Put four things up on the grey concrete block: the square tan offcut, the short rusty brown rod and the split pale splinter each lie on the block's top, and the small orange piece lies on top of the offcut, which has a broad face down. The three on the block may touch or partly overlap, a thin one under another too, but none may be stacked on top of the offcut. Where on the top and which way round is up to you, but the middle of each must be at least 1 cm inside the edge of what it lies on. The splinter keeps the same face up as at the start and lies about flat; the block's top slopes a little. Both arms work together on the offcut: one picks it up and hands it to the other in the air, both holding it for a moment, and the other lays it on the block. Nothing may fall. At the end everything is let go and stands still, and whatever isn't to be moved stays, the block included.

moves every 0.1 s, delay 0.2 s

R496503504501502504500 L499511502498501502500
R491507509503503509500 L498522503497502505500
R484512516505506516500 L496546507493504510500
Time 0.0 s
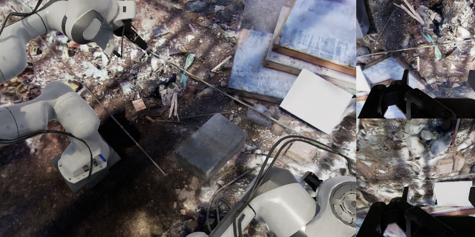C556 R603685316536587534433499574087e481643226 L465686465536587534433499574088e364643354

R478516523507508522500 L494566512491506514500
R476517527507509526500 L493580516489507517500
R476516528508510528500 L494587519488507519500
R477515528508510528500 L495588520488507520500
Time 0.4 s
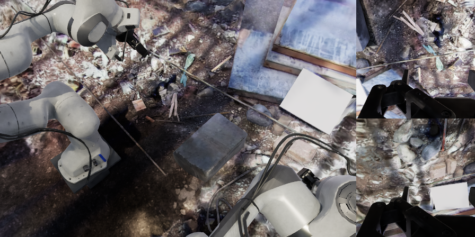C556 R598689320526589537438486577087e483641226 L464698466529592527435498576088e367638357

R477515528508510529500 L495589521488508520500
R477514528508510529500 L496588522487508520500
R476514529508510529500 L496588522487509520500
R476513529508510529500 L497587524487509520500
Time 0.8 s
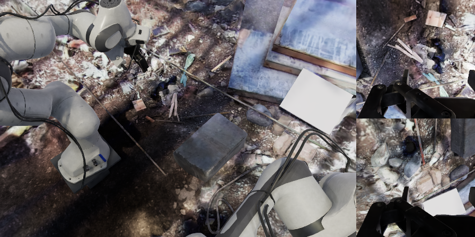C556 R590695327506590543452465580087e489636227 L461723469513598514441497580088e380625372

R476513529507510529500 L498587525488509520500
R476514528507510529500 L498588526488509521500
R476515528507510528500 L497590526488509521500
R475516527508510528500 L496591526487509521500
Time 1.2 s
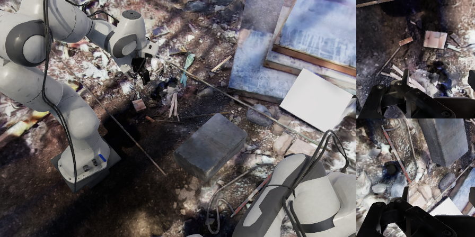C556 R583700335487585551472447580087e497631229 L459748472496600500447498585088e402617394

R475517526508510528500 L496592525487509521500
R480514521506509523500 L494588520490507515500
R485511517505507518500 L492584513494505510500
R492506511503505511500 L493566506496504505500
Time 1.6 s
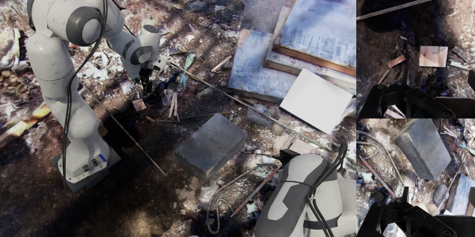C556 R575705343470575559495437577087e504627231 L456773477476596489454499589088e427621417

R497502507502504506500 L495547501498502502500
R500500504501503503500 L500525502
R501498504501503502500e499499502 L504509503
R501498503501503502500 L505500503
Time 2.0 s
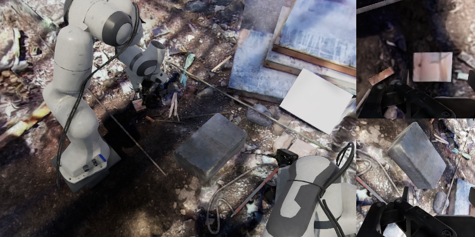C556 R572707346464570562504435576087e508625232 L452793478468594486457499590088e443632431

R501499503501503502500 L506498502
L505498500
L504498499
L503498499
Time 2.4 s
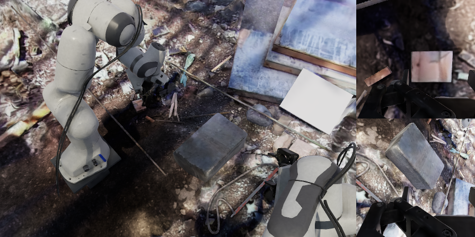C556 R572707346463568563507434575087e508625232 L452794479468594486457498590088e444634432

L502498499
L501498499
L501498499
L501498499
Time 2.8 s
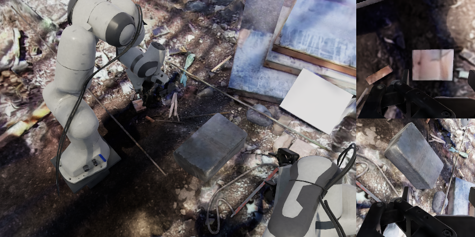C556 R573707347464568564508434575087e508625232 L453794479469594486457500590088e444634432

L500498499
hold
hold
hold
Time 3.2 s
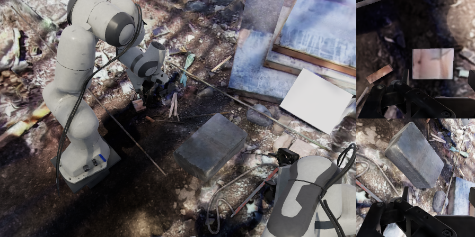C556 R573707347464568564508434575087e508625232 L453794479469594486457500590088e444634432

L499500498
L499500498
hold
hold
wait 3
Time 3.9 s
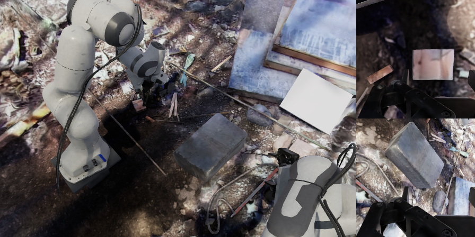C556 R573707347464568564508434575087e508625232 L453794478469594486457500590088e444634432

L498509498500500502500
L495518495500499504500
L493525494501499504500
L492531495501499504500
L493529498502499503500
L495525500502499503500
L498518502502499502500
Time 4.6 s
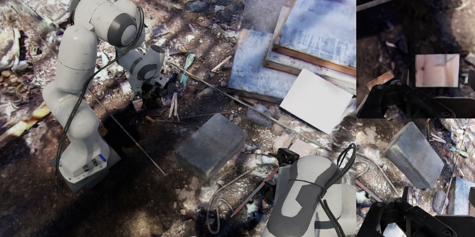C556 R573707347464568564508434575087e508625232 L451798476468593485457500590088e445635434

L500512503502499502500
L501509504
L501507504
L501507504
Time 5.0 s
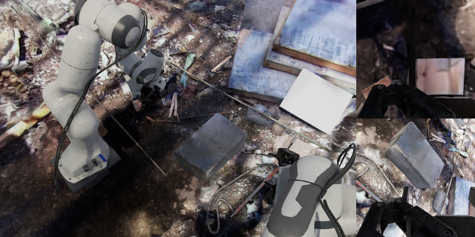C556 R573707347464568564508434575087e508625232 L450801475467593485457500591088e448638436

L501507504501498502500
L501507504501499502460
L501506504501500502460
L501504503501500502460
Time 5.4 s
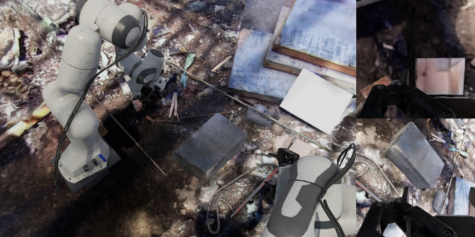C556 R573707347464568564508434575087e508625232 L450802476467593485456499590086e448638436

L500502502501500501460
L499501502500500501460
L499501502500500500460
L499501502500501500460
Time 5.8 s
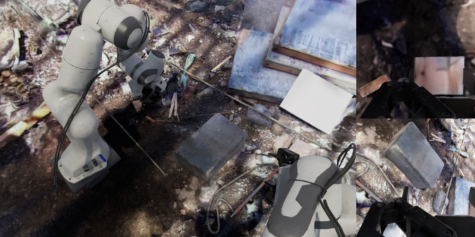C556 R573707347464568564508434575087e508625232 L450803476466593485456498590072e449639436

L499501502
L499501502
L499501502
L499501502
L500489502
L500477501
L512458489496500496490
L523439476491499492490
L538431458485498485490
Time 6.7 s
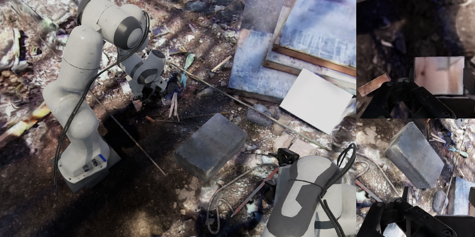C556 R573707347464568564508434575087e508625232 L451802476466593486456498590072e448638435

L548430444480498479490
Re497499504 L550434436477499476490
Re496499505 L549439433476499475490
R495503506500500505500 L549443433476500475490
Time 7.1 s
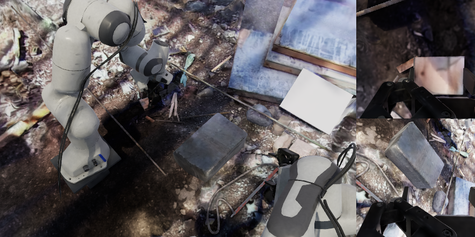C556 R573707347464568564508434575087e508625232 L464788468478594473454514588072e441630429

R491507511500500510500 L550445434477500475490
R483514521500499518500 L551446435477500474490
R477519529500499525500 L552445437477499474490
R474522535500498529500 L552445439477499473490
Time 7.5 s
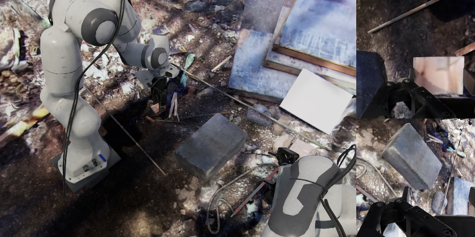C556 R572707348462566565512434574087e509624234 L480774449499587451459544580072e434624422

R476523538500498531500 L553444441477498473490
R479521540500498532500 L555444442478498473490
R481521541500498532500 L556444443478498473490
R482521542500498532500 L557444444478498473490
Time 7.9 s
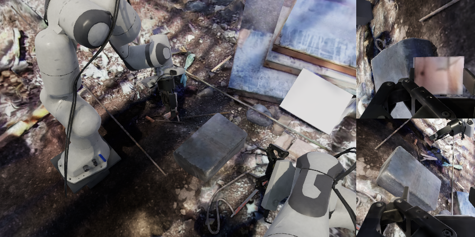C556 R562713357447552567530438572087e520619243 L497761431518571432470569565072e432622418

R482522542500498532500 L557444445478498473490
R482523542500498531500 L557444445478497473490
R483524542500498531500 L558446446478497473490
R483525542500498530500 L556450448479497474490
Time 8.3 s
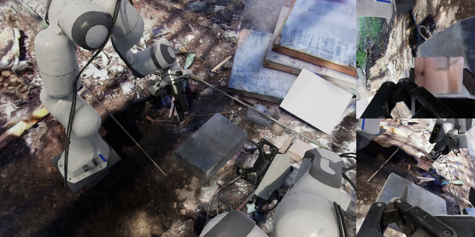C556 R555719368434532568549450571087e534616262 L514747413534548419486587547072e433622417

R483525541501498530500 L554453451480497474490
R486521534501497525500 L543463464484497479490
R489518528500497519500 L533471475488498483490
R494511519500497512500 L520479489492498488490
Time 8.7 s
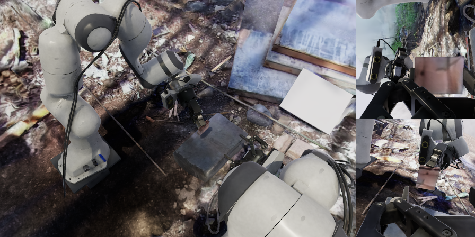C556 R548724378429510569563466570087e545619284 L529734397543522413505596527072e437624418

R498503512500497507500 L512484498496498491490
R499497507501497504500 L508487502498497492490
R499494505501497503500 L506487503499497493490
R499493504501498503500 L504487502499497494490
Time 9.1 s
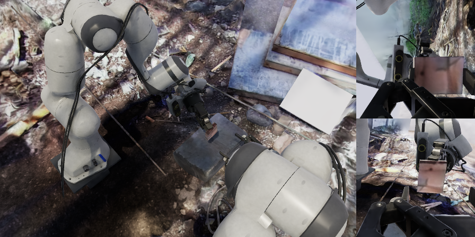C556 R546730383427503569566473570087e550625296 L535731392544513411512597520072e441626420

R498494503501498503500 L504487502499498494490
R499496503500498502500 L502490502499498495490
R499499502 L500492502499499497490
L499495502
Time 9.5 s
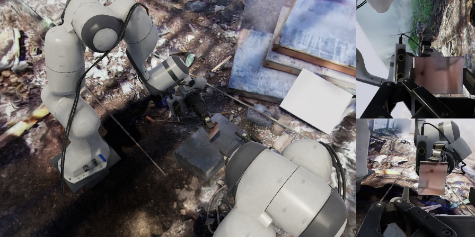C556 R546728383427501568565473570087e550625297 L536730392546510412515597519072e441626420

L498497501
L499498500
hold
L499500499
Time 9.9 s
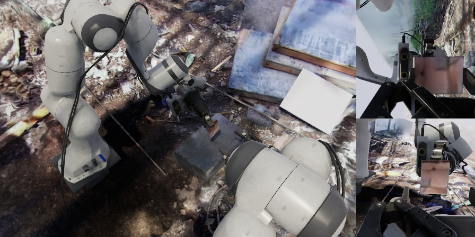C556 R546728384426500567565474571087e550625298 L536728392547508412517597518072e441626420

L499500498
L498501498
L498501499
hold
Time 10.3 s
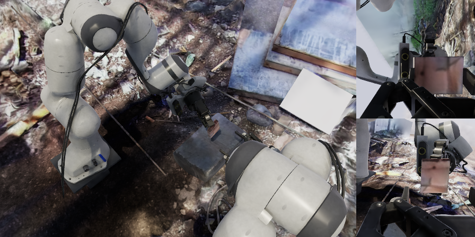C556 R546728384426500567565474571087e550625298 L536728392547508412518597518072e441626420

hold
hold
hold
hold
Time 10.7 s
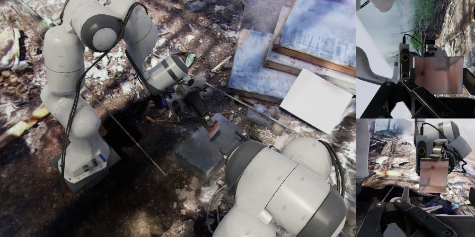C556 R546728384426500567565474571087e550625298 L536728392547508412517597518072e440626420

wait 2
R493498507499499500495
R485498515498498500495
R476498524498498500500
R471498532497498499500
R473500532
R477502528
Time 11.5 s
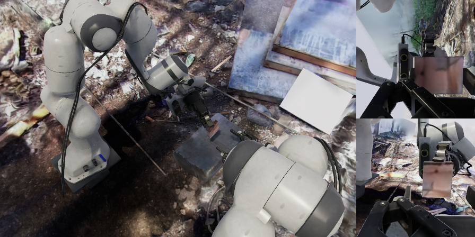C556 R542727386424500565563475574082e549625299 L536728392547508412517597518072e440626420

R486502521498502499500
R493503515499503499500
R499503511499504499500
R502504509499504498500
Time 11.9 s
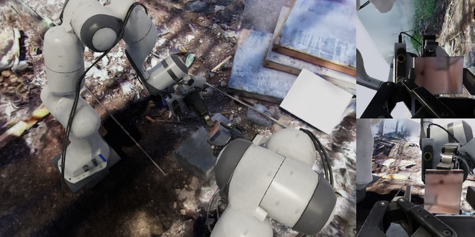C556 R534727393422501562560476576082e546625300 L536728392547508412517597518072e440626420

R502504508499504498500
R501504508499503498500
R501504508499503498500
R501504507499503498500
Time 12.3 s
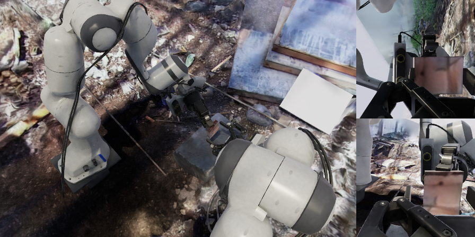C556 R534727393422500563561476576082e546625301 L536728392547508412517597518072e440626420

R500503506499502499460
R500501503499502499460
R501500502500501500460
R502499500500501500460
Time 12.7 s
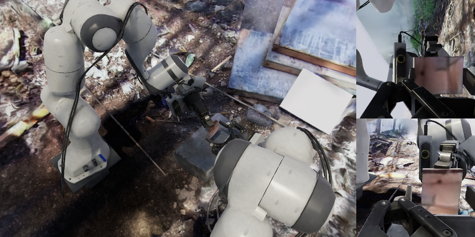C556 R534728395423502564562476575075e546626301 L536728392547508412517597518072e440626420

R502499499500500500460
R500499498500500500460
R500499498500500500460
R500499498500500500460
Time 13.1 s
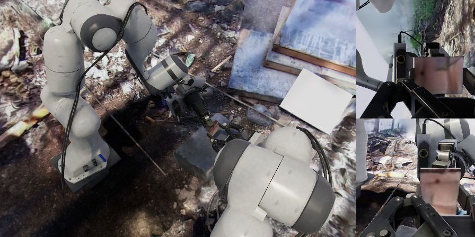C556 R534728396424502565563476574054e546625301 L536728392547508412517597518072e440626420

R500500498
R500500498
R500500498
R500500498
R500500498
R500500498
R500500498
R500500498
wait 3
L501500501501499500517
L501500501501499500517
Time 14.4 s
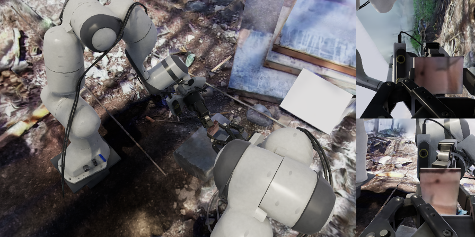C556 R534728396424502565563476574054e546625300 L536728392547508412517597518072e440626420

L501500501501499500517
L500500500500500499510
hold
R498500501
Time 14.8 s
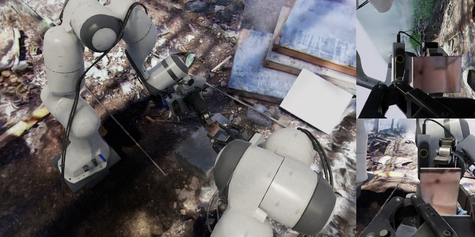C556 R535728395424502565563476574054e546625300 L536728392547509412517597519087e440626420

R498500501
R498500501
R498500501
R498500501
R498500501
hold
L495498509
L490497518
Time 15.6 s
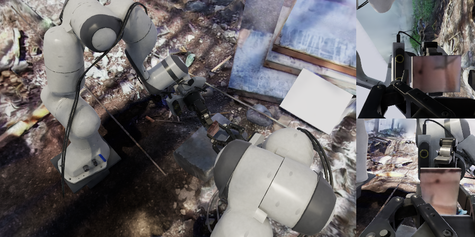C556 R534728395424502565563476574054e546625300 L536728392547509412517597519088e440626420

R503501499500498496490 L480500540501498502500
R505503497499495492490 L470503558503497505500
R511506493498490482490 L467515568507492514500
R516508490498486474490 L469525569511486522500
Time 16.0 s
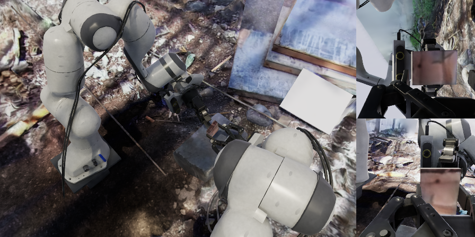C556 R534728395423503564561475575054e545625299 L534728398548509413517597520088e439626421

R518511490498484469490 L472534565514482529466
R517512490498483467490 L473538560516481532466
R513517491498482466490 L471539558517480534469
R510520492498482466490 L470540559517479534479
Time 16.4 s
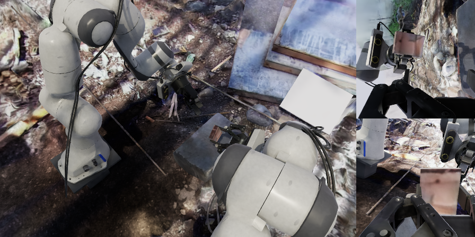C556 R537731391418524552543465583054e544623296 L526737420557528423495595531080e434624421

R506523494498482466490 L470540560517478534488
R504525495497482466490 L470541560517478534500
R501525497497481466490 L471541560517478533500
R499525498497481467490 L472541561517478533500
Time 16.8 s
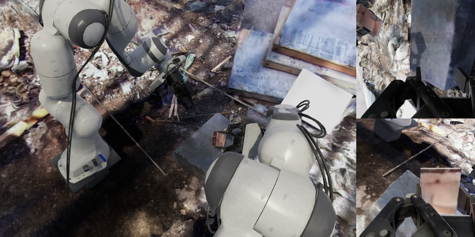C556 R540737387424554536512457589054e540620291 L518749439557559443458581541054e430621417

R497524500497482467490 L473542562517478533500
R496525500497482467490 L474543563516478532500
R495525499497482467490 L476546564516478532500
R494526497496482467490 L478548566516477531500
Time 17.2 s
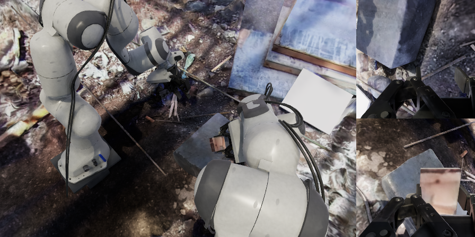C556 R540744387442579520478461590054e536619289 L509761458543584467427554541054e431621416

R495526495497483468490 L481550568517477531500
R495526495497483469490 L483552569518477531500
R496525494497484470490 L490559556514482523500
R497525495497485471490 L497566543510488515500
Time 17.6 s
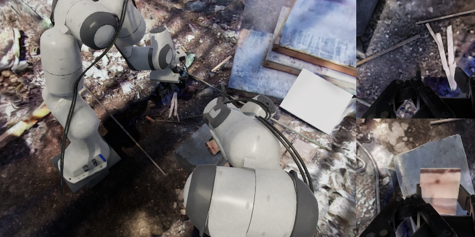C556 R538751387470595509450477583054e532619289 L499772476518598489406520529054e438625421

R498526496497486474490 L502560527506493508500
R499529497498487476490 L503551518504496505500
R501538498498492484490 L505533513503498503500
R502547499498496492490 L507517510503499501500
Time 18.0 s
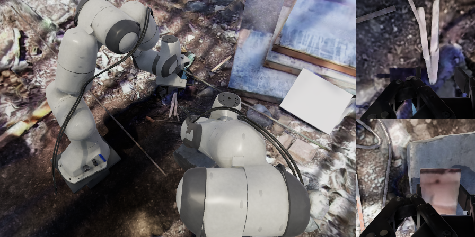C556 R537756386499600504433497574054e529619291 L496788486503600498402503518054e450634427

R504547499498499497490 L508507508
R507544499 L508503506
R507534500 L506503504
R508526500 L505504503
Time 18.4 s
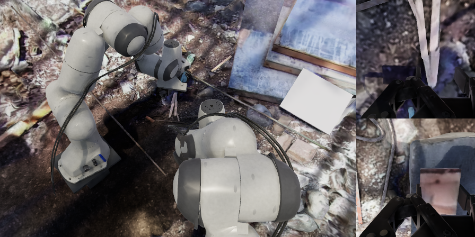C556 R536765386508600504429503570054e528622297 L496793488501600499402501518054e454639430

R507517501 L504504502
R507512501 L503504501
R507509501 L502503501
R506509501 L501502501
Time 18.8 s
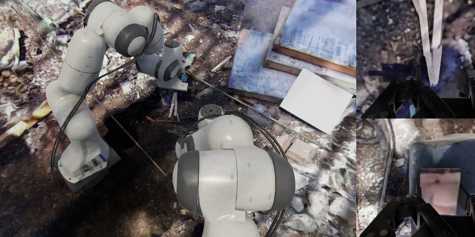C556 R536771385509600503429504570054e528624301 L497793488502600501402502517054e455639430

R506509501
R506509501
R506508502
R504506502
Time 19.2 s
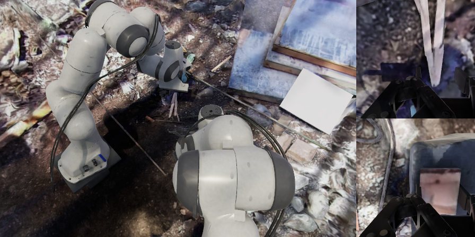C556 R537771385509600503429504570054e528624302 L498794489501600501402501517054e455640430

R503504502
R503504502
R503504502
R503504502500499500522 L500507499
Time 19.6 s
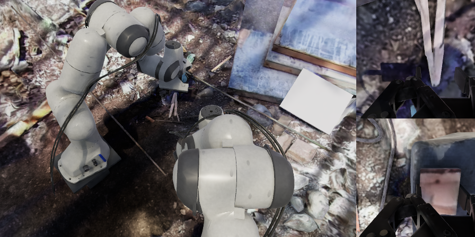C556 R537772385509600503429505570054e528624303 L498794489501600501402501517054e456640430

R503504502500499500522 L500516498502499500500
R503504502500499500522 L500522498
R502503501500499500516 L499527498
R500501500500499500508 L499524499
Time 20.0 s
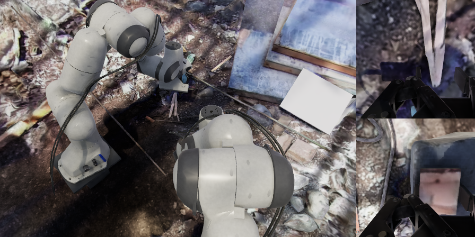C556 R538772386509600503429505570064e528624303 L498796489502600502401501517054e456641431

L500518501
R498486499 L501510502
R497475499 L502505503
R496452495 L502502502
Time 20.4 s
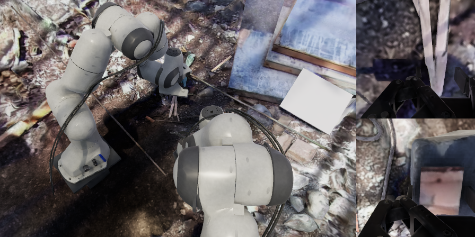C556 R538773386510600503429505570076e528625304 L497802488501600503402500517054e459644433

R496432490 L502501501
R502420479502499503500
R508416469507499506500
R518424455512498511500 L500502500499499499460
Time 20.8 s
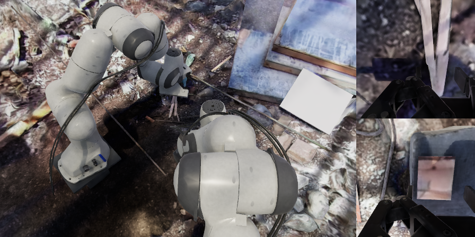C556 R539764388510599505429504570076e529622297 L498802488501600504402500517054e459645433

R527434441516498515500 L500501500499499499460
R530442434519497517500 L500501500499500499460
R529446433522497518500 L500500500500501500460
R525448436524496518500 L500500500500502500467
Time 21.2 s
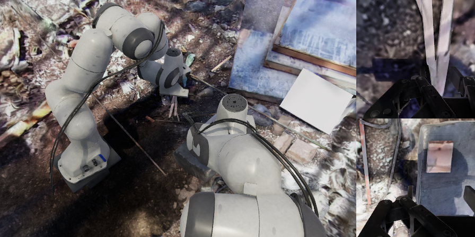C556 R547742382502599516428490569076e532616273 L498803488501600503401501516038e459645434

R521449439525496519500 L500500500500502500472
R518449442526496519500 L500488500500501500472
R516448443525495520500 L501477499500501500472
R513448447525494520500 L504457492
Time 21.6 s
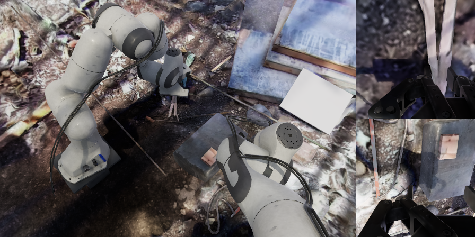C556 R563727367488592536430466563076e536620242 L498803488502600503401501516029e459645433

R511448451525494519500 L505440484
R503458463521494516500 L504440478
R496467473517494513500 L501448473
R488479486511495509500 L494465477
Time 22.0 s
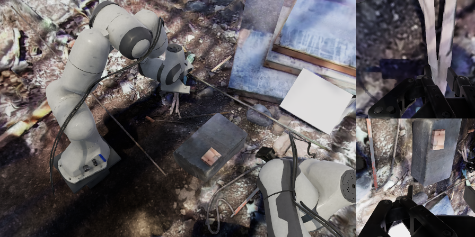C556 R575714352474579555436443552076e535633216 L501795489503600504402503518029e457641430

R485488494506495506500 L488480483499498503490
R484493498503496505500 L486490489499498503490
R484497499502496504500 L486494493499498503490
R485497500501496504500 L488494494500498503490
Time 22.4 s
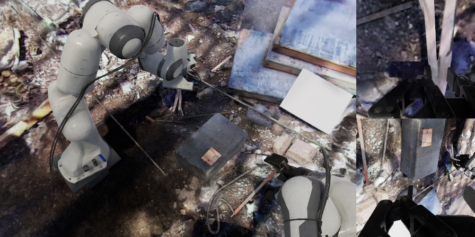C556 R577708347469572563439435545076e533641207 L504786484504600503402504518029e453635424

R485498500501497504500 L490493494500499503490
R487497500501497503500 L492493495
R491497500501498502500 L496493495
R493498501 L498495497
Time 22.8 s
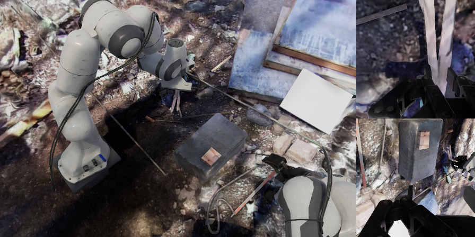C556 R575707346466571562440433543076e533641206 L501785484502600503402502517029e453634423

R496499501 L499498499
R498500501
hold
L501502501
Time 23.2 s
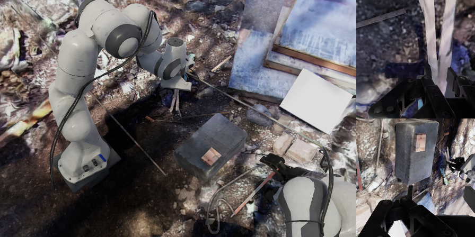C556 R573707346464570562440432542076e533642206 L501784482502600503401501517029e451633422

L501502501
L501502501
L501502501
L501502501
L501502501
L501502501
L501502501
L501502501
L501502501
L502501501
L502501502
L502500502
L502500502
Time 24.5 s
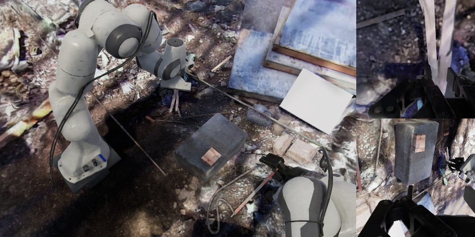C556 R572707346464569562440432541076e533642205 L500784482501600503401501517029e451633422

L502500502
hold
hold
hold
hold
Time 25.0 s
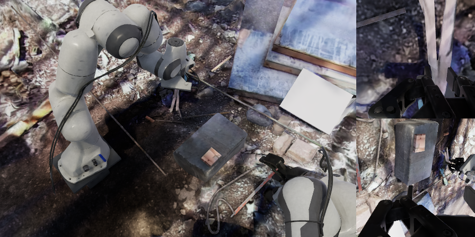C556 R572707346464569562440432542076e533642206 L501784483501600503401501517029e452633422

hold
L505495492500502500490
L510491485500505499490
L522481467500512499490
L531470452501517498490
L537461439501521497490
L537455431500522497490
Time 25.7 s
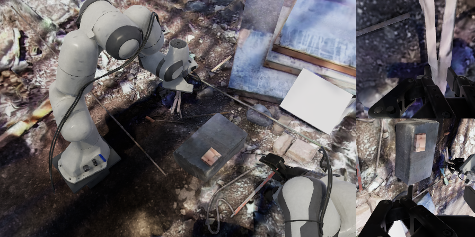C556 R573707347465570562440432542076e533642206 L505783479502600504403501524029e452632420

L533454428499522497490
L530455430499522498490
L529458431500522498490
L529461432500522498490
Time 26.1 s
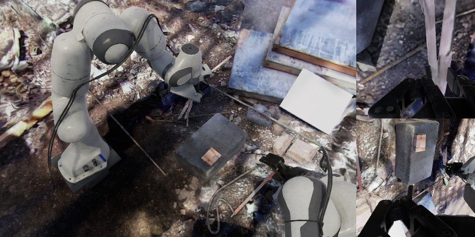C556 R573707347465570562440432542076e533642206 L520773461506600505411503546029e448627412

L531467431501523498490
L532473431501523499490
L531485437501522499490
L531495443500520500490
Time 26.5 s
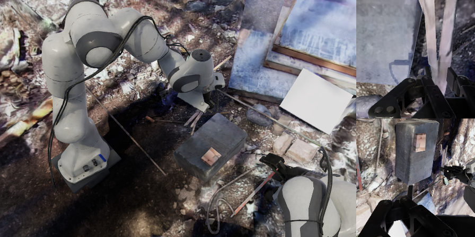C556 R573707347465570562440432542076e533642206 L532763441510599504425505565029e444624405

L522512463500514500490
L515526480500508501490
L508532495500504501490
L506532502
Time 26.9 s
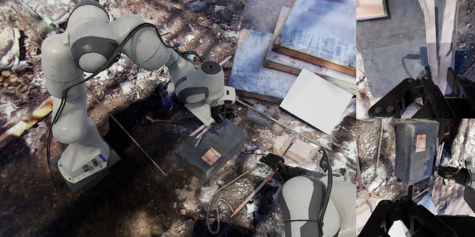C556 R573707347465570562440432542076e533642206 L541761424512599503437505577029e446624401

L506524503
L505515502
L505506502
L504503502
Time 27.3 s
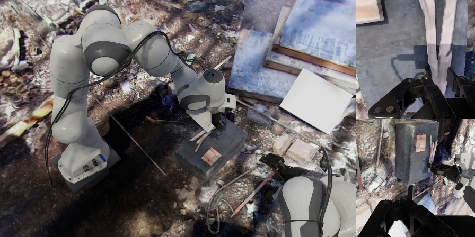C556 R573707347465570562440432542076e533642206 L542770423510599503438504578029e452628402

L504503501
L504503502
L504503502
L504503501
L504503501
L504503501
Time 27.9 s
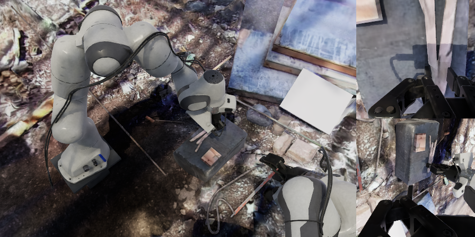C556 R573707347465570562440432542076e533642206 L542771423510599503438504578029e452628402

L503503501
L503503501
L503503501
L503503501500500500522
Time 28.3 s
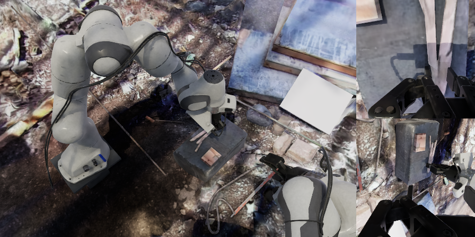C556 R573707347465570562440432542076e533642206 L542771423511599503439504579029e452628402

L503503501500500500522
L503503501500500500522
L502502499500500500514
L501501497500500500505
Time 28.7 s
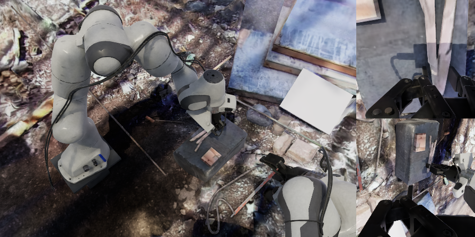C556 R573707347465570562440432542076e533642206 L543771424511599503439504579040e453628403

L501500496
L501500496
L501500496
L501501496
L501501496
L501501496
L501501496
L499489496
L498477496
L491465508500505501491
L481455521500510502491
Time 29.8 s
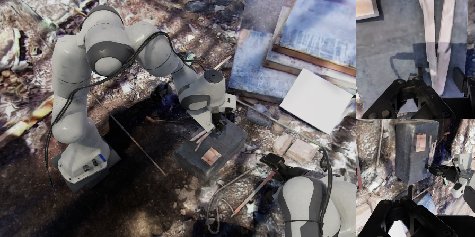C556 R573707347465570562440432542076e533642206 L543771424511599503439504579050e453628403

L466460544500516504493
L455469562500520504500
L450489570500523505500
L447508569499524505500
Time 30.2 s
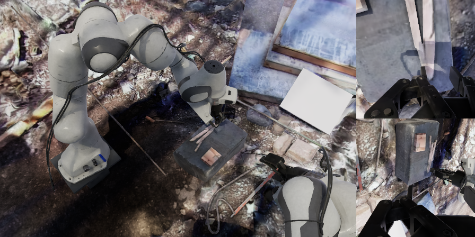C556 R573707347465570562440432542076e533642206 L542764433511599503448503586041e449626405

L454533553499525506500
L463553539499525506500
L476567522499521505500
L487574512499517503500
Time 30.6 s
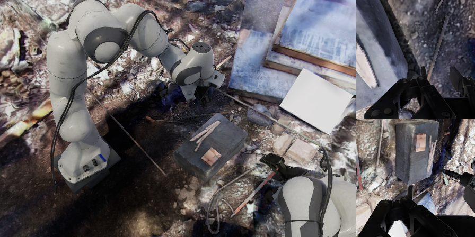C556 R573707347465570562440432542076e533642206 L530767455508600502471500596040e447627412

L496560503499511502500
L501544500499506501500
L503521498
L503504498
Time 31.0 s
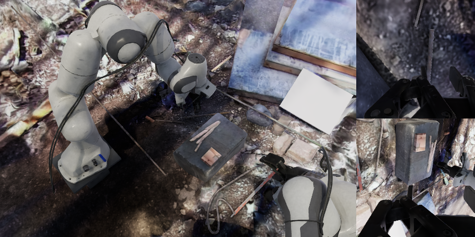C556 R573707347465570562440432542076e533642206 L524788460504600502487499599040e457636420

L501493499
L499489499
L497489498
L495490497
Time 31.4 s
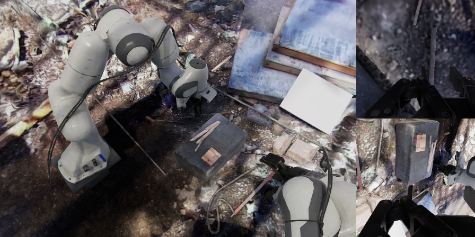C556 R573707347465570562440432542076e533642206 L526794461504600502489499599040e461640423

L494491496
L493493495
L493495495
L495497496
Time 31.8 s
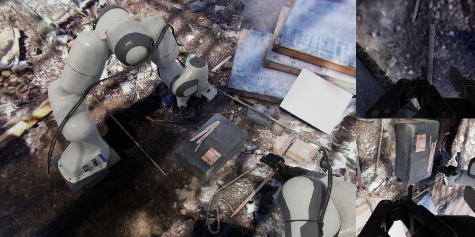C556 R573707347465570562440432542076e533642206 L527792461505600501489499599040e460640422

L497499498
hold
hold
L501502501
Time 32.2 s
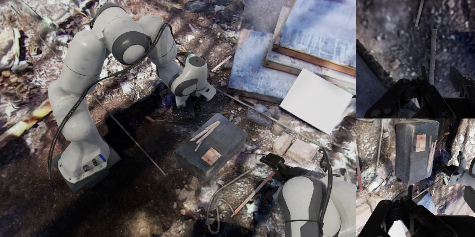C556 R573707347465570562440432542076e533642206 L525791460504600501489500599040e459638422

L501502501
L501502501
L501502501
L501502501
L501502501
L501502501
L501502501
L501502501
L502502500
L502502500
L502502500
L502501501
L502501501
L502500501
L502500501
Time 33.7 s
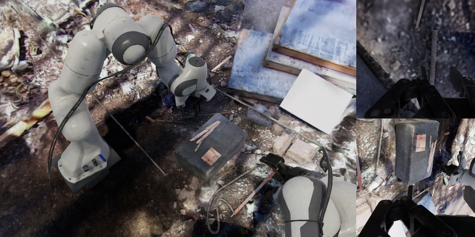C556 R573707347465570562440432542076e533642206 L525791460504600500489500599040e459638422

hold
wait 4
L505508501497500498500
L510516501493500497500
L511523502494500497500
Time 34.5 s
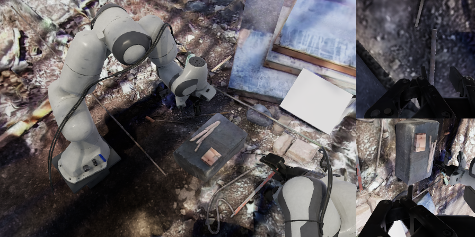C556 R573707347465570562440432542076e533642206 L525792460504600500489500599040e460639422

L508528503496500499500
L506525502
L506519500
L505511499
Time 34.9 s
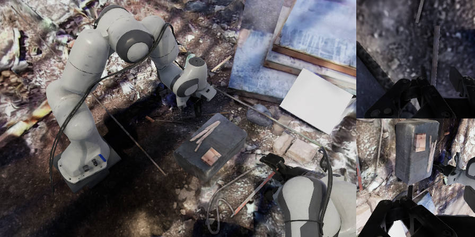C556 R573707347465570562440432542076e533642206 L527797460506600495489505599040e461643427

L504504500
L503501501
L502499501
hold
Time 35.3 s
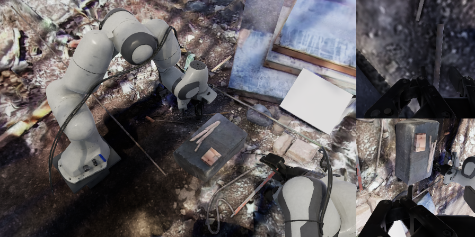C556 R573707347465570562440432542076e533642206 L528801460506600495489506599040e463646428

hold
L500500500500500499460
L500500500500500499460
L499500500500500499463
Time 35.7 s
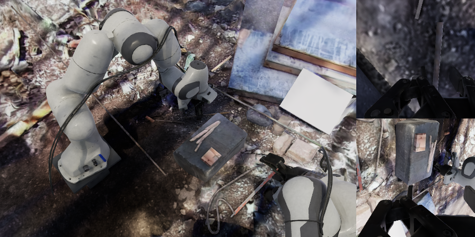C556 R573707347465570562440432542076e533642206 L528801460506600495489506599039e463646429

L498500500500500500473
L498500500500500500481
L498500500500500500490
L498500500500500500492
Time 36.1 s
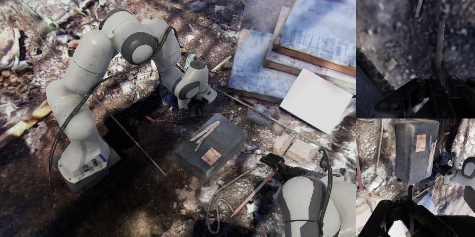C556 R573707347465570562440432542076e533642206 L529801460507600495489506599009e463646429

L498500500500500500492
L498500500500500500492
L498500500
L498500499
L498500499
L498500499
L498491499
L498481499
L498461499
L498442499
L498426498
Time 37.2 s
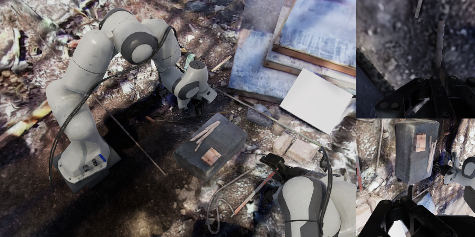C556 R573707347465570562440432542076e533642206 L529800460507600495489506599008e462645428

L496417497
L494417496
L492421495
L491438495
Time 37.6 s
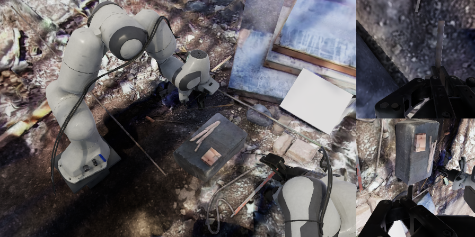C556 R573707347465570562440432542076e533642206 L530784461508600495490506599008e455637424

L491453496
L492471496500498503492
L493484497500498503492
L494491499501498503492
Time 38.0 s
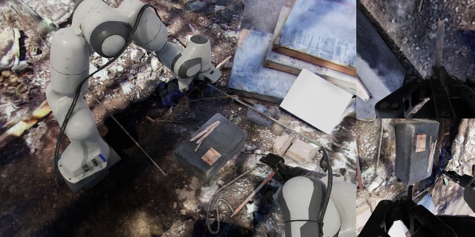C556 R573707347465570562440432542076e533642206 L530767460509599494491506599008e447628418

L495493499501498502492
L496493500501498502492
L497492501
L497492501
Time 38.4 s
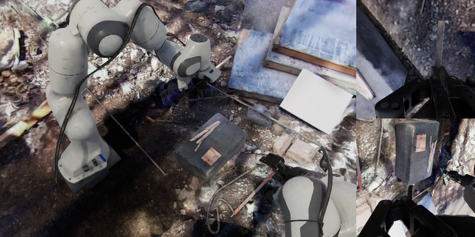C556 R573707347465570562440432542076e533642206 L529766460508599494491507599008e445627417

L498492500
L499495500
L499498499
hold
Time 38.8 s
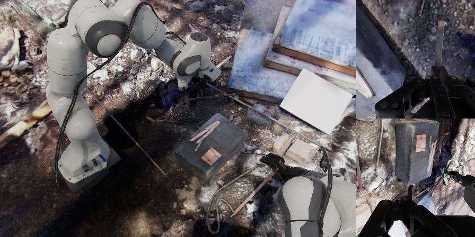C556 R573707347465570562440432542076e533642206 L528764460507600495489506599008e444627416

L500502499
L500502500
hold
hold
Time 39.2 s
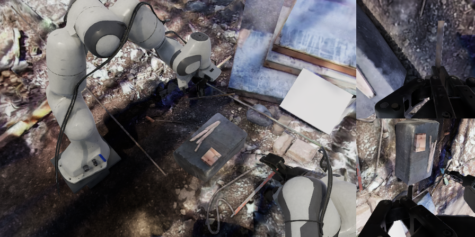C556 R573707347465570562440432542076e533642206 L528764460507600495489506599008e444626416

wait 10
L503500490500496500492
L505499479500492500492
L510497455500484500492
L513494435501477499492
L514490420501473499492
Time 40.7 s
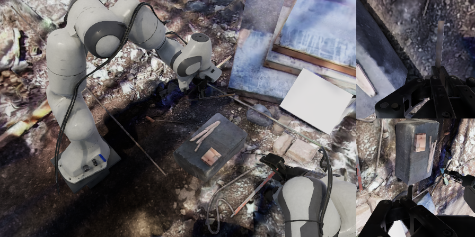C556 R573707347465570562440432542076e533642206 L529764457506600495484506599008e444626415

L512487414501470498492
L510485414501469498492
L508484417501468498492
L508488423501469498492
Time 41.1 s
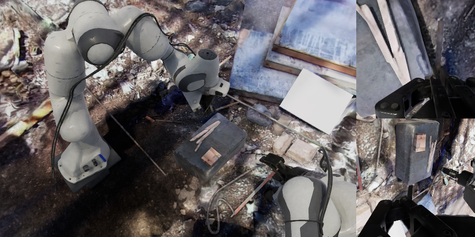C556 R573707347465570562440432542076e533642206 L535763434507600497460506591008e445625408

L508492428501471497492
L507507450501479497492
L505521469500487498492
L503528489500493499492
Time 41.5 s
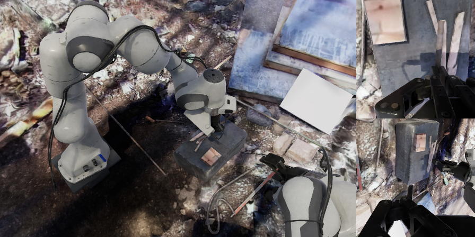C556 R573707347465570562440432542076e533642206 L539761410508600500435505576008e444623400

L504531499500496499492
L505525502
L506518502
L506509502
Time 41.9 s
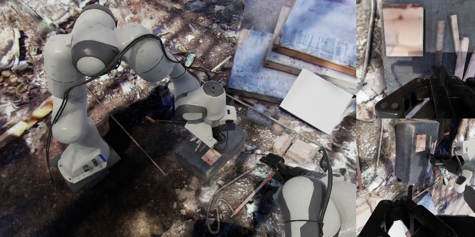C556 R573707347465570562440432542076e533642206 L539768405508600501430505571008e448625399

L507503501
L507501502
L507501502
L507501502
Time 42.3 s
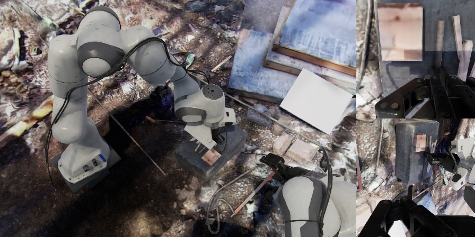C556 R573707347465570562440432542076e533642206 L539771405508600501429505571009e450626399

L507501502
L507501502
L507501502
L507501502500499498516
L507501502500499498516
L507501501500499498515
L506502500500499499506
L504502500
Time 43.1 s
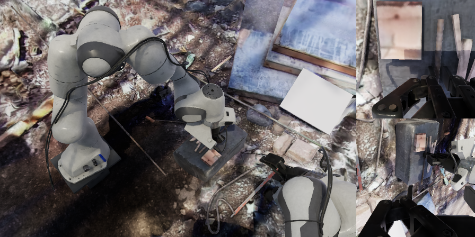C556 R573707347465570562440432542076e533642206 L539771405509600502429505571021e450626399

L503502499
L502502499
L501502499
L501502500
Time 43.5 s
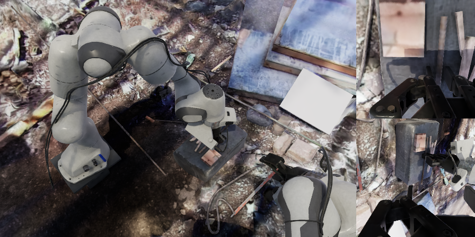C556 R573707347465570562440432542076e533642206 L540771405510600502429506570024e450626399

L501502500
L501502499
L500491499
L499479499
L484466509500506501500
L466455518500513504500
L444464532500523507520
L427476540499530508520
L418494543499535509517
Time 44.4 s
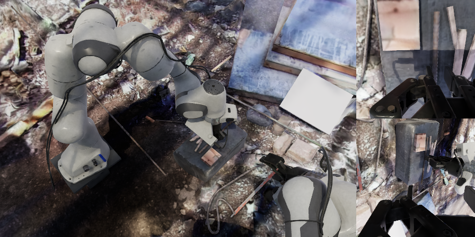C556 R573707347465570562440432542076e533642206 L539765408509600502434504575026e446624400

L415508542499538510509
L417517539499539511500
L421522538499539511500
L424525539499540511500
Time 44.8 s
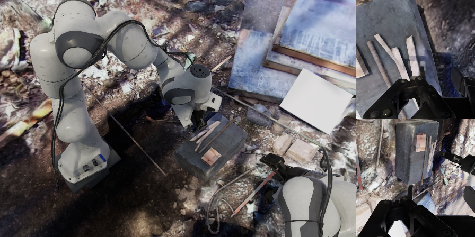C556 R573707347465570562440432542076e533642206 L520764423501600502462498592044e436620402

L426526540499540510500
L429528540499540509500
L431531540499540509500
L432534540499540509500
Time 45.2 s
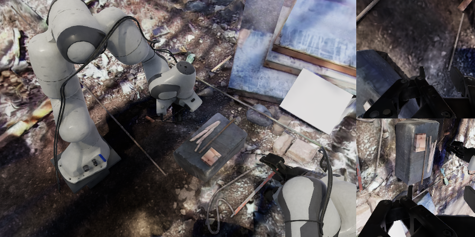C556 R573707347465570562440432542076e533642206 L499772436490599504499496600044e434620405

L433535539499540509500
L441541534498534508500
L448546528498528507500
L465542516498519505500
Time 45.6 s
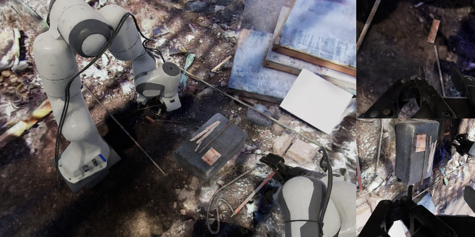C556 R573707347465570562440432542076e533642206 L479782450484598511537496593044e436622412

L478538507498511503500
L490525502498506502500
L497513501499503502500
L500505501
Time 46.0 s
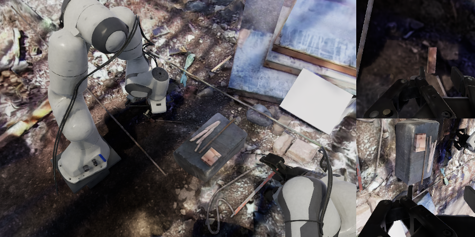C556 R573707347465570562440432542076e533642206 L468793455482598512554499584044e443627420

hold
hold
L498499499
L498499499
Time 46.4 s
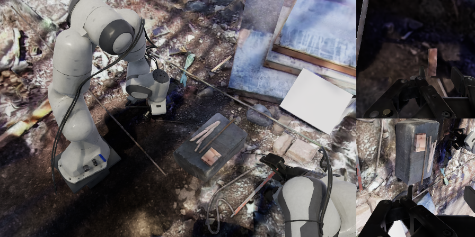C556 R573707347465570562440432542076e533642206 L469796456482598512555500584044e446629422

L497499499
L497499500
L497499500
L497499500
L498499500
L499499500
hold
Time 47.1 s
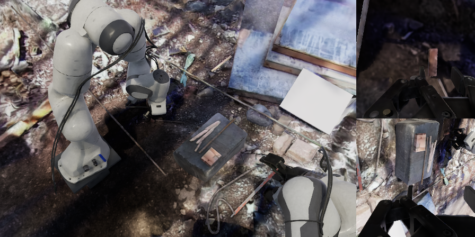C556 R573707347465570562440432542076e533642206 L468796456481597512555500583044e447629421

hold
hold
hold
hold
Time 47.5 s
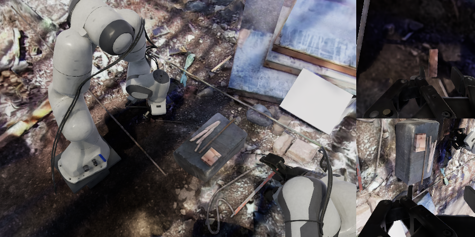C556 R573707347465570562440432542076e533642206 L468796456481597512555501583044e447629421

hold
hold
hold
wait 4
L499503500497500502500
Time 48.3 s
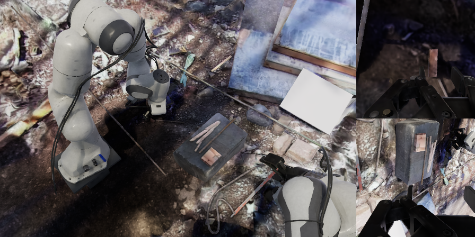C556 R573707347465570562440432542076e533642206 L468796456481597512555501583044e446629422

L498507501493500504500
L497514502492500504500
L498520506493500503500
L498524506495500502500
L499527504496500501500
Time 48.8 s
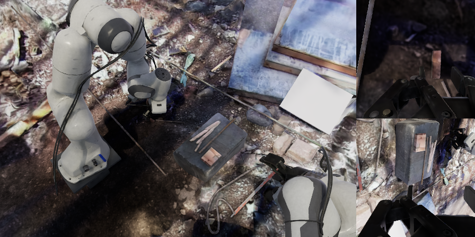C556 R573707347465570562440432542076e533642206 L467796456477597507555507583044e446630423

L501526502
L503522501
L506518501
L507514501
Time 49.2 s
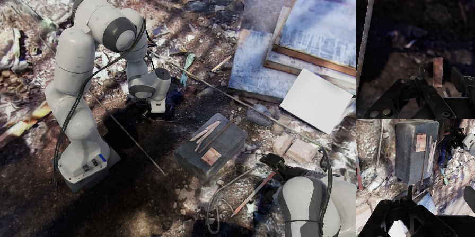C556 R573707347465570562440432542076e533642206 L464800457475597504555510583044e447632427

L507512501
L507511501
L507510500
L505509500
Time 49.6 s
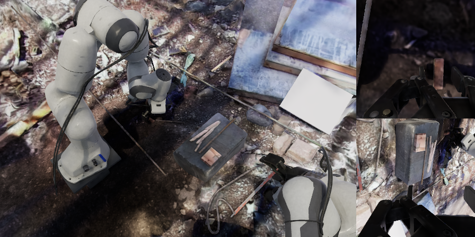C556 R573707347465570562440432542076e533642206 L465802457475597504555511583044e449634428

L503507500500500499460
L501505501500500500460
L501502501500500500460
L500499501501500500468
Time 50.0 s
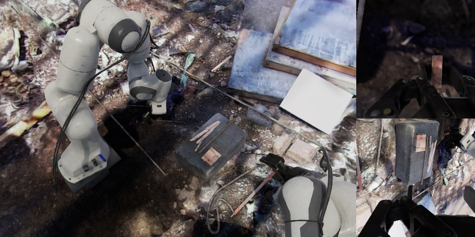C556 R573707347465570562440432542076e533642206 L466804457476597503555511583036e450635429

L500498500501500500478
L499497500501500500486
L499497500501500500487
L499497500501500500487
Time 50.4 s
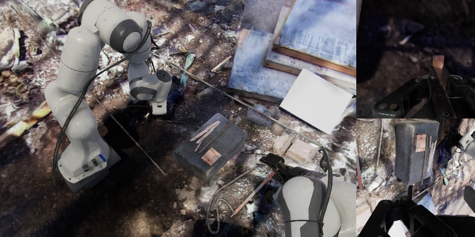C556 R573707347465570562440432542076e533642206 L466805457476597503555511583013e451636430

L499497500
L499497500
L499497500
L499497500
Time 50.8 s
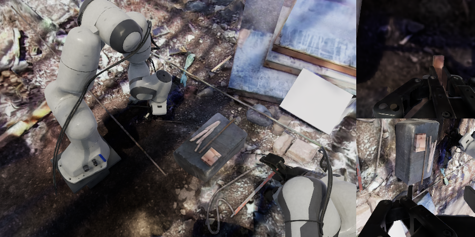C556 R573707347465570562440432542076e533642206 L466805457476597504555511583013e451636430

L500484499
L501472498
L510454490
L519441482
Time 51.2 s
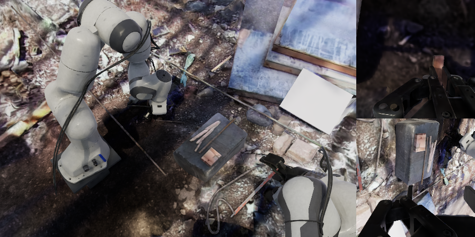C556 R573707347465570562440432542076e533642206 L467804457477597504555510583013e450635429

L521445478
L518454479
L507471484
L499486489497500502490
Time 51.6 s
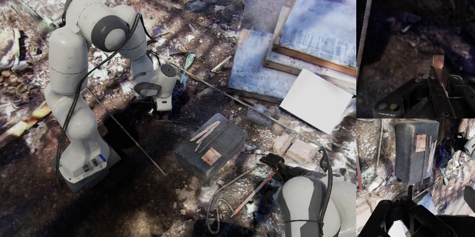C556 R573707347465570562440432542076e533642206 L473791454477597506555508583013e442627421

L496496492496500502490
L496500494496501502490
L497501495496501501490
L497501495497501501490
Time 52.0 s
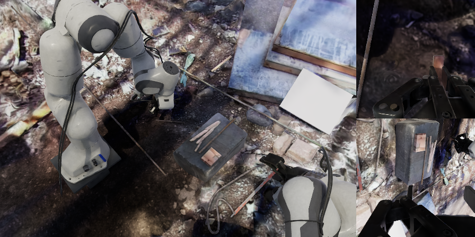C556 R573707347465570562440432542076e533642206 L475785452477597507554507584013e437624417

L498500497
L499500498
hold
hold
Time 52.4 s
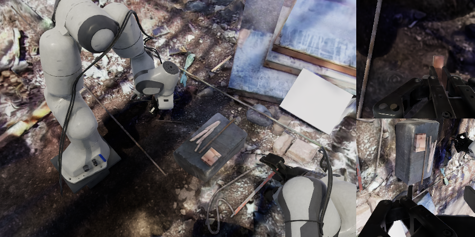C556 R573707347465570562440432542076e533642206 L474786451476597504555510583013e437624417

hold
hold
L507495494
L514491486501500499490
L530482470502500497490
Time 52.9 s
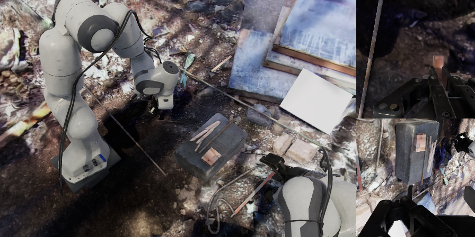C556 R573707347465570562440432542076e533642206 L474786451476597504555510583013e437623416

L542473457503500496490
L550467446504499495490
L553463441504499495490
L554462442505498494490
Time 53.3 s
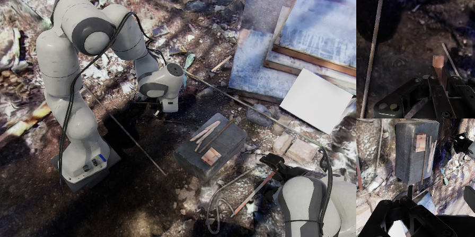C556 R573707347465570562440432542076e533642206 L482782443479598504557509582013e436622412

L554463444505498494490
L554465445504497494490
L554466444504497495490
L555469443503497495490
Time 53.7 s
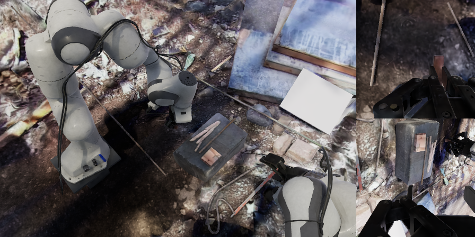C556 R573707347465570562440432542076e533642206 L499771424485599508558503581013e432619402

L557471442503497494490
L559475441503497494490
L560478441503497494490
L558487443503497495490
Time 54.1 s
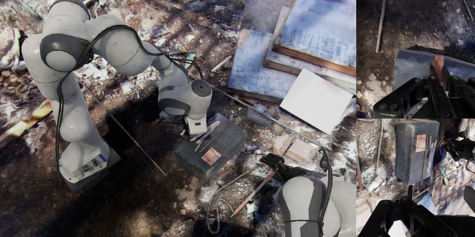C556 R573707347465570562440432542076e533642206 L514761407491599511558497581013e431618397

L558496447503497496490
L547517463503497498490
L537535478502497499490
L525543492501497500490
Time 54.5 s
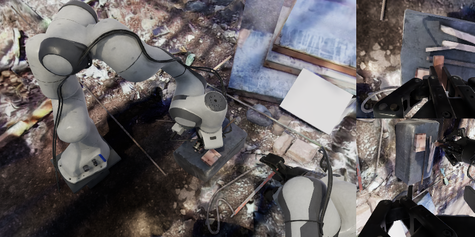C556 R573707347465570562440432542076e533642206 L529754390497599513558491581013e435620394

L519543498500497500490
L516534501
L515524501501498498490
L514515501501498497490
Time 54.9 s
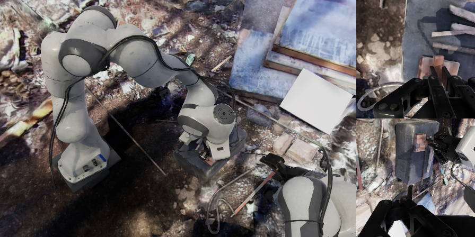C556 R573707347465570562440432542076e533642206 L533762386495599513557492582013e445623397

L513510500502498497490
L512507501502498497490
L511507501502498497490
L511507501502498497490
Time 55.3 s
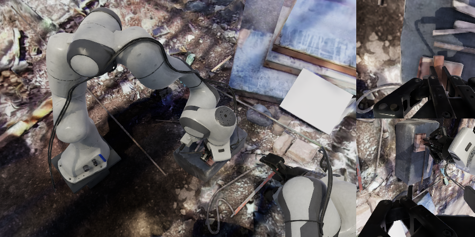C556 R573707347465570562440432542076e533642206 L534765386495599513557493582013e448625398

L510508501502498497490
L509507500
L506506499
L504504500
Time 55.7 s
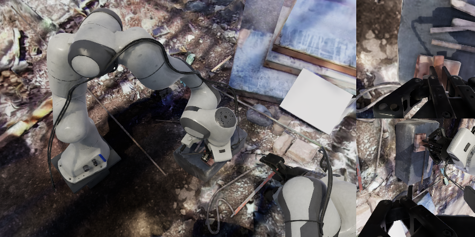C556 R573707347465570562440432542076e533642206 L535766386496599514556490582013e449626397

L502502500
L502502500
L502502500
L502502500499500500522
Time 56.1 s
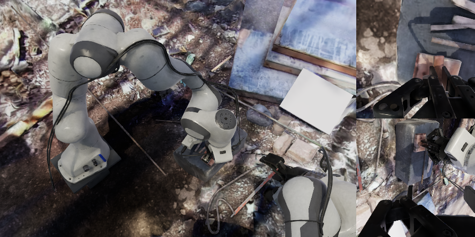C556 R573707347465570562440432542076e533642206 L536767386497599515555490583013e450626397

L502502500499500500522
L502502500499500500522
L501502500499501500513
L499502498499501500505
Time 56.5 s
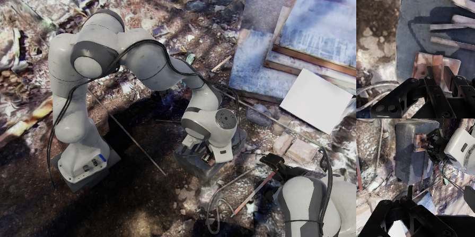C556 R573707347465570562440432542076e533642206 L537767386497599515555489583026e450626397

L498501498
L498501498
L498501498
L498501498
L498501498
L498501498
L498501498
L497489498
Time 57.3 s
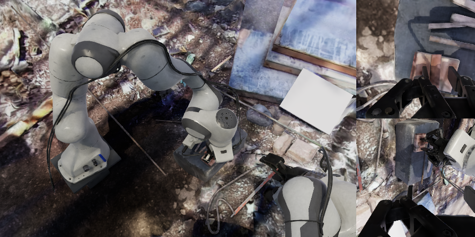C556 R573707347465570562440432542076e533642206 L537767386497599514555490583036e450626398

L496477498
L489451503
L481427510
L465415528
L451413542
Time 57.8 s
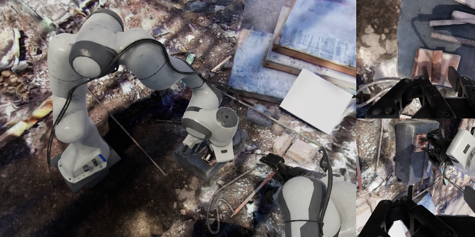C556 R573707347465570562440432542076e533642206 L538763385498599512556491583036e447625397

L439422550
L434432552
L442449541
L453462530
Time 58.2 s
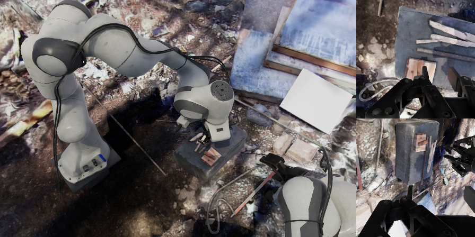C556 R573707347465570562440432542076e533642206 L530741395498599513556491582036e428618393

L466477515
L476487506
L483493501
L487495500
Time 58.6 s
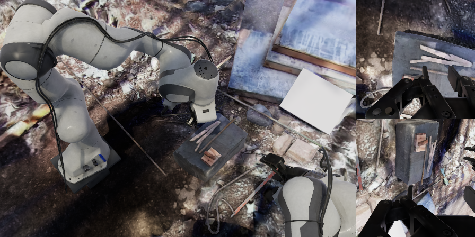C556 R573707347465570562440432542076e533642206 L520731404499599515556488582036e412616389

L488495500
L490494500
L493494501
L496496501
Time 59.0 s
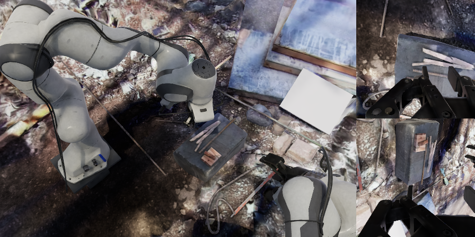C556 R573707347465570562440432542076e533642206 L518731404498599514556490582036e410616388

L498498501
hold
hold
L501502500
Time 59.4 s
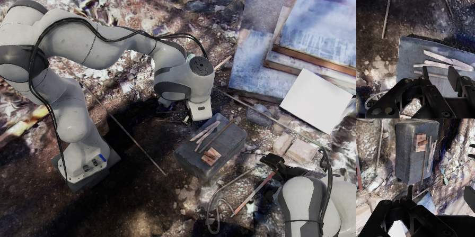C556 R573707347465570562440432542076e533642206 L516729404497599514555490583036e408616387

L502501500
L502501500
L502501500
L502501500
L502501500
L502501500
L502501500
L502501499
L502501500
L502500500
L503500500
L503499500
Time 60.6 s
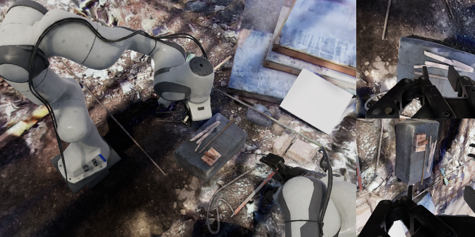C556 R573707347465570562440432542076e533642206 L516730404497599514555490583036e408616387

L503499500
hold
hold
hold
hold
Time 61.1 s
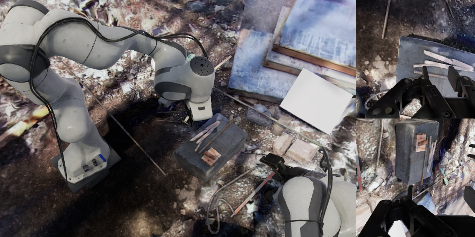C556 R573707347465570562440432542076e533642206 L516729404497599514555490583036e409616387

hold
hold
hold
hold
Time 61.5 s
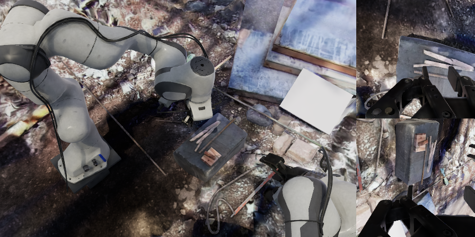C556 R573707347465570562440432542076e533642206 L516730404497599513555490583036e409616387

hold
hold
hold
hold
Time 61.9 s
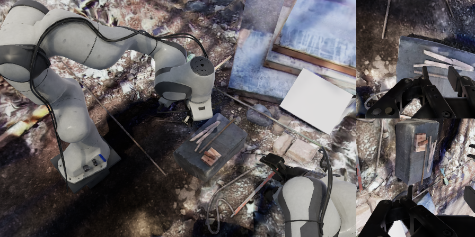C556 R573707347465570562440432542076e533642206 L516730404497599513555490583036e409616387

hold
hold
hold
hold
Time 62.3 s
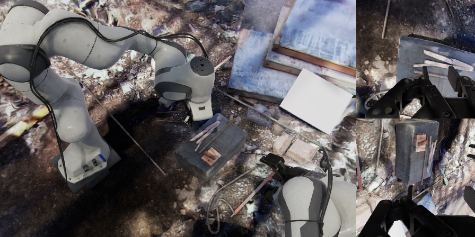C556 R573707347465570562440432542076e533642206 L516729404497599513555490583036e409616387

done
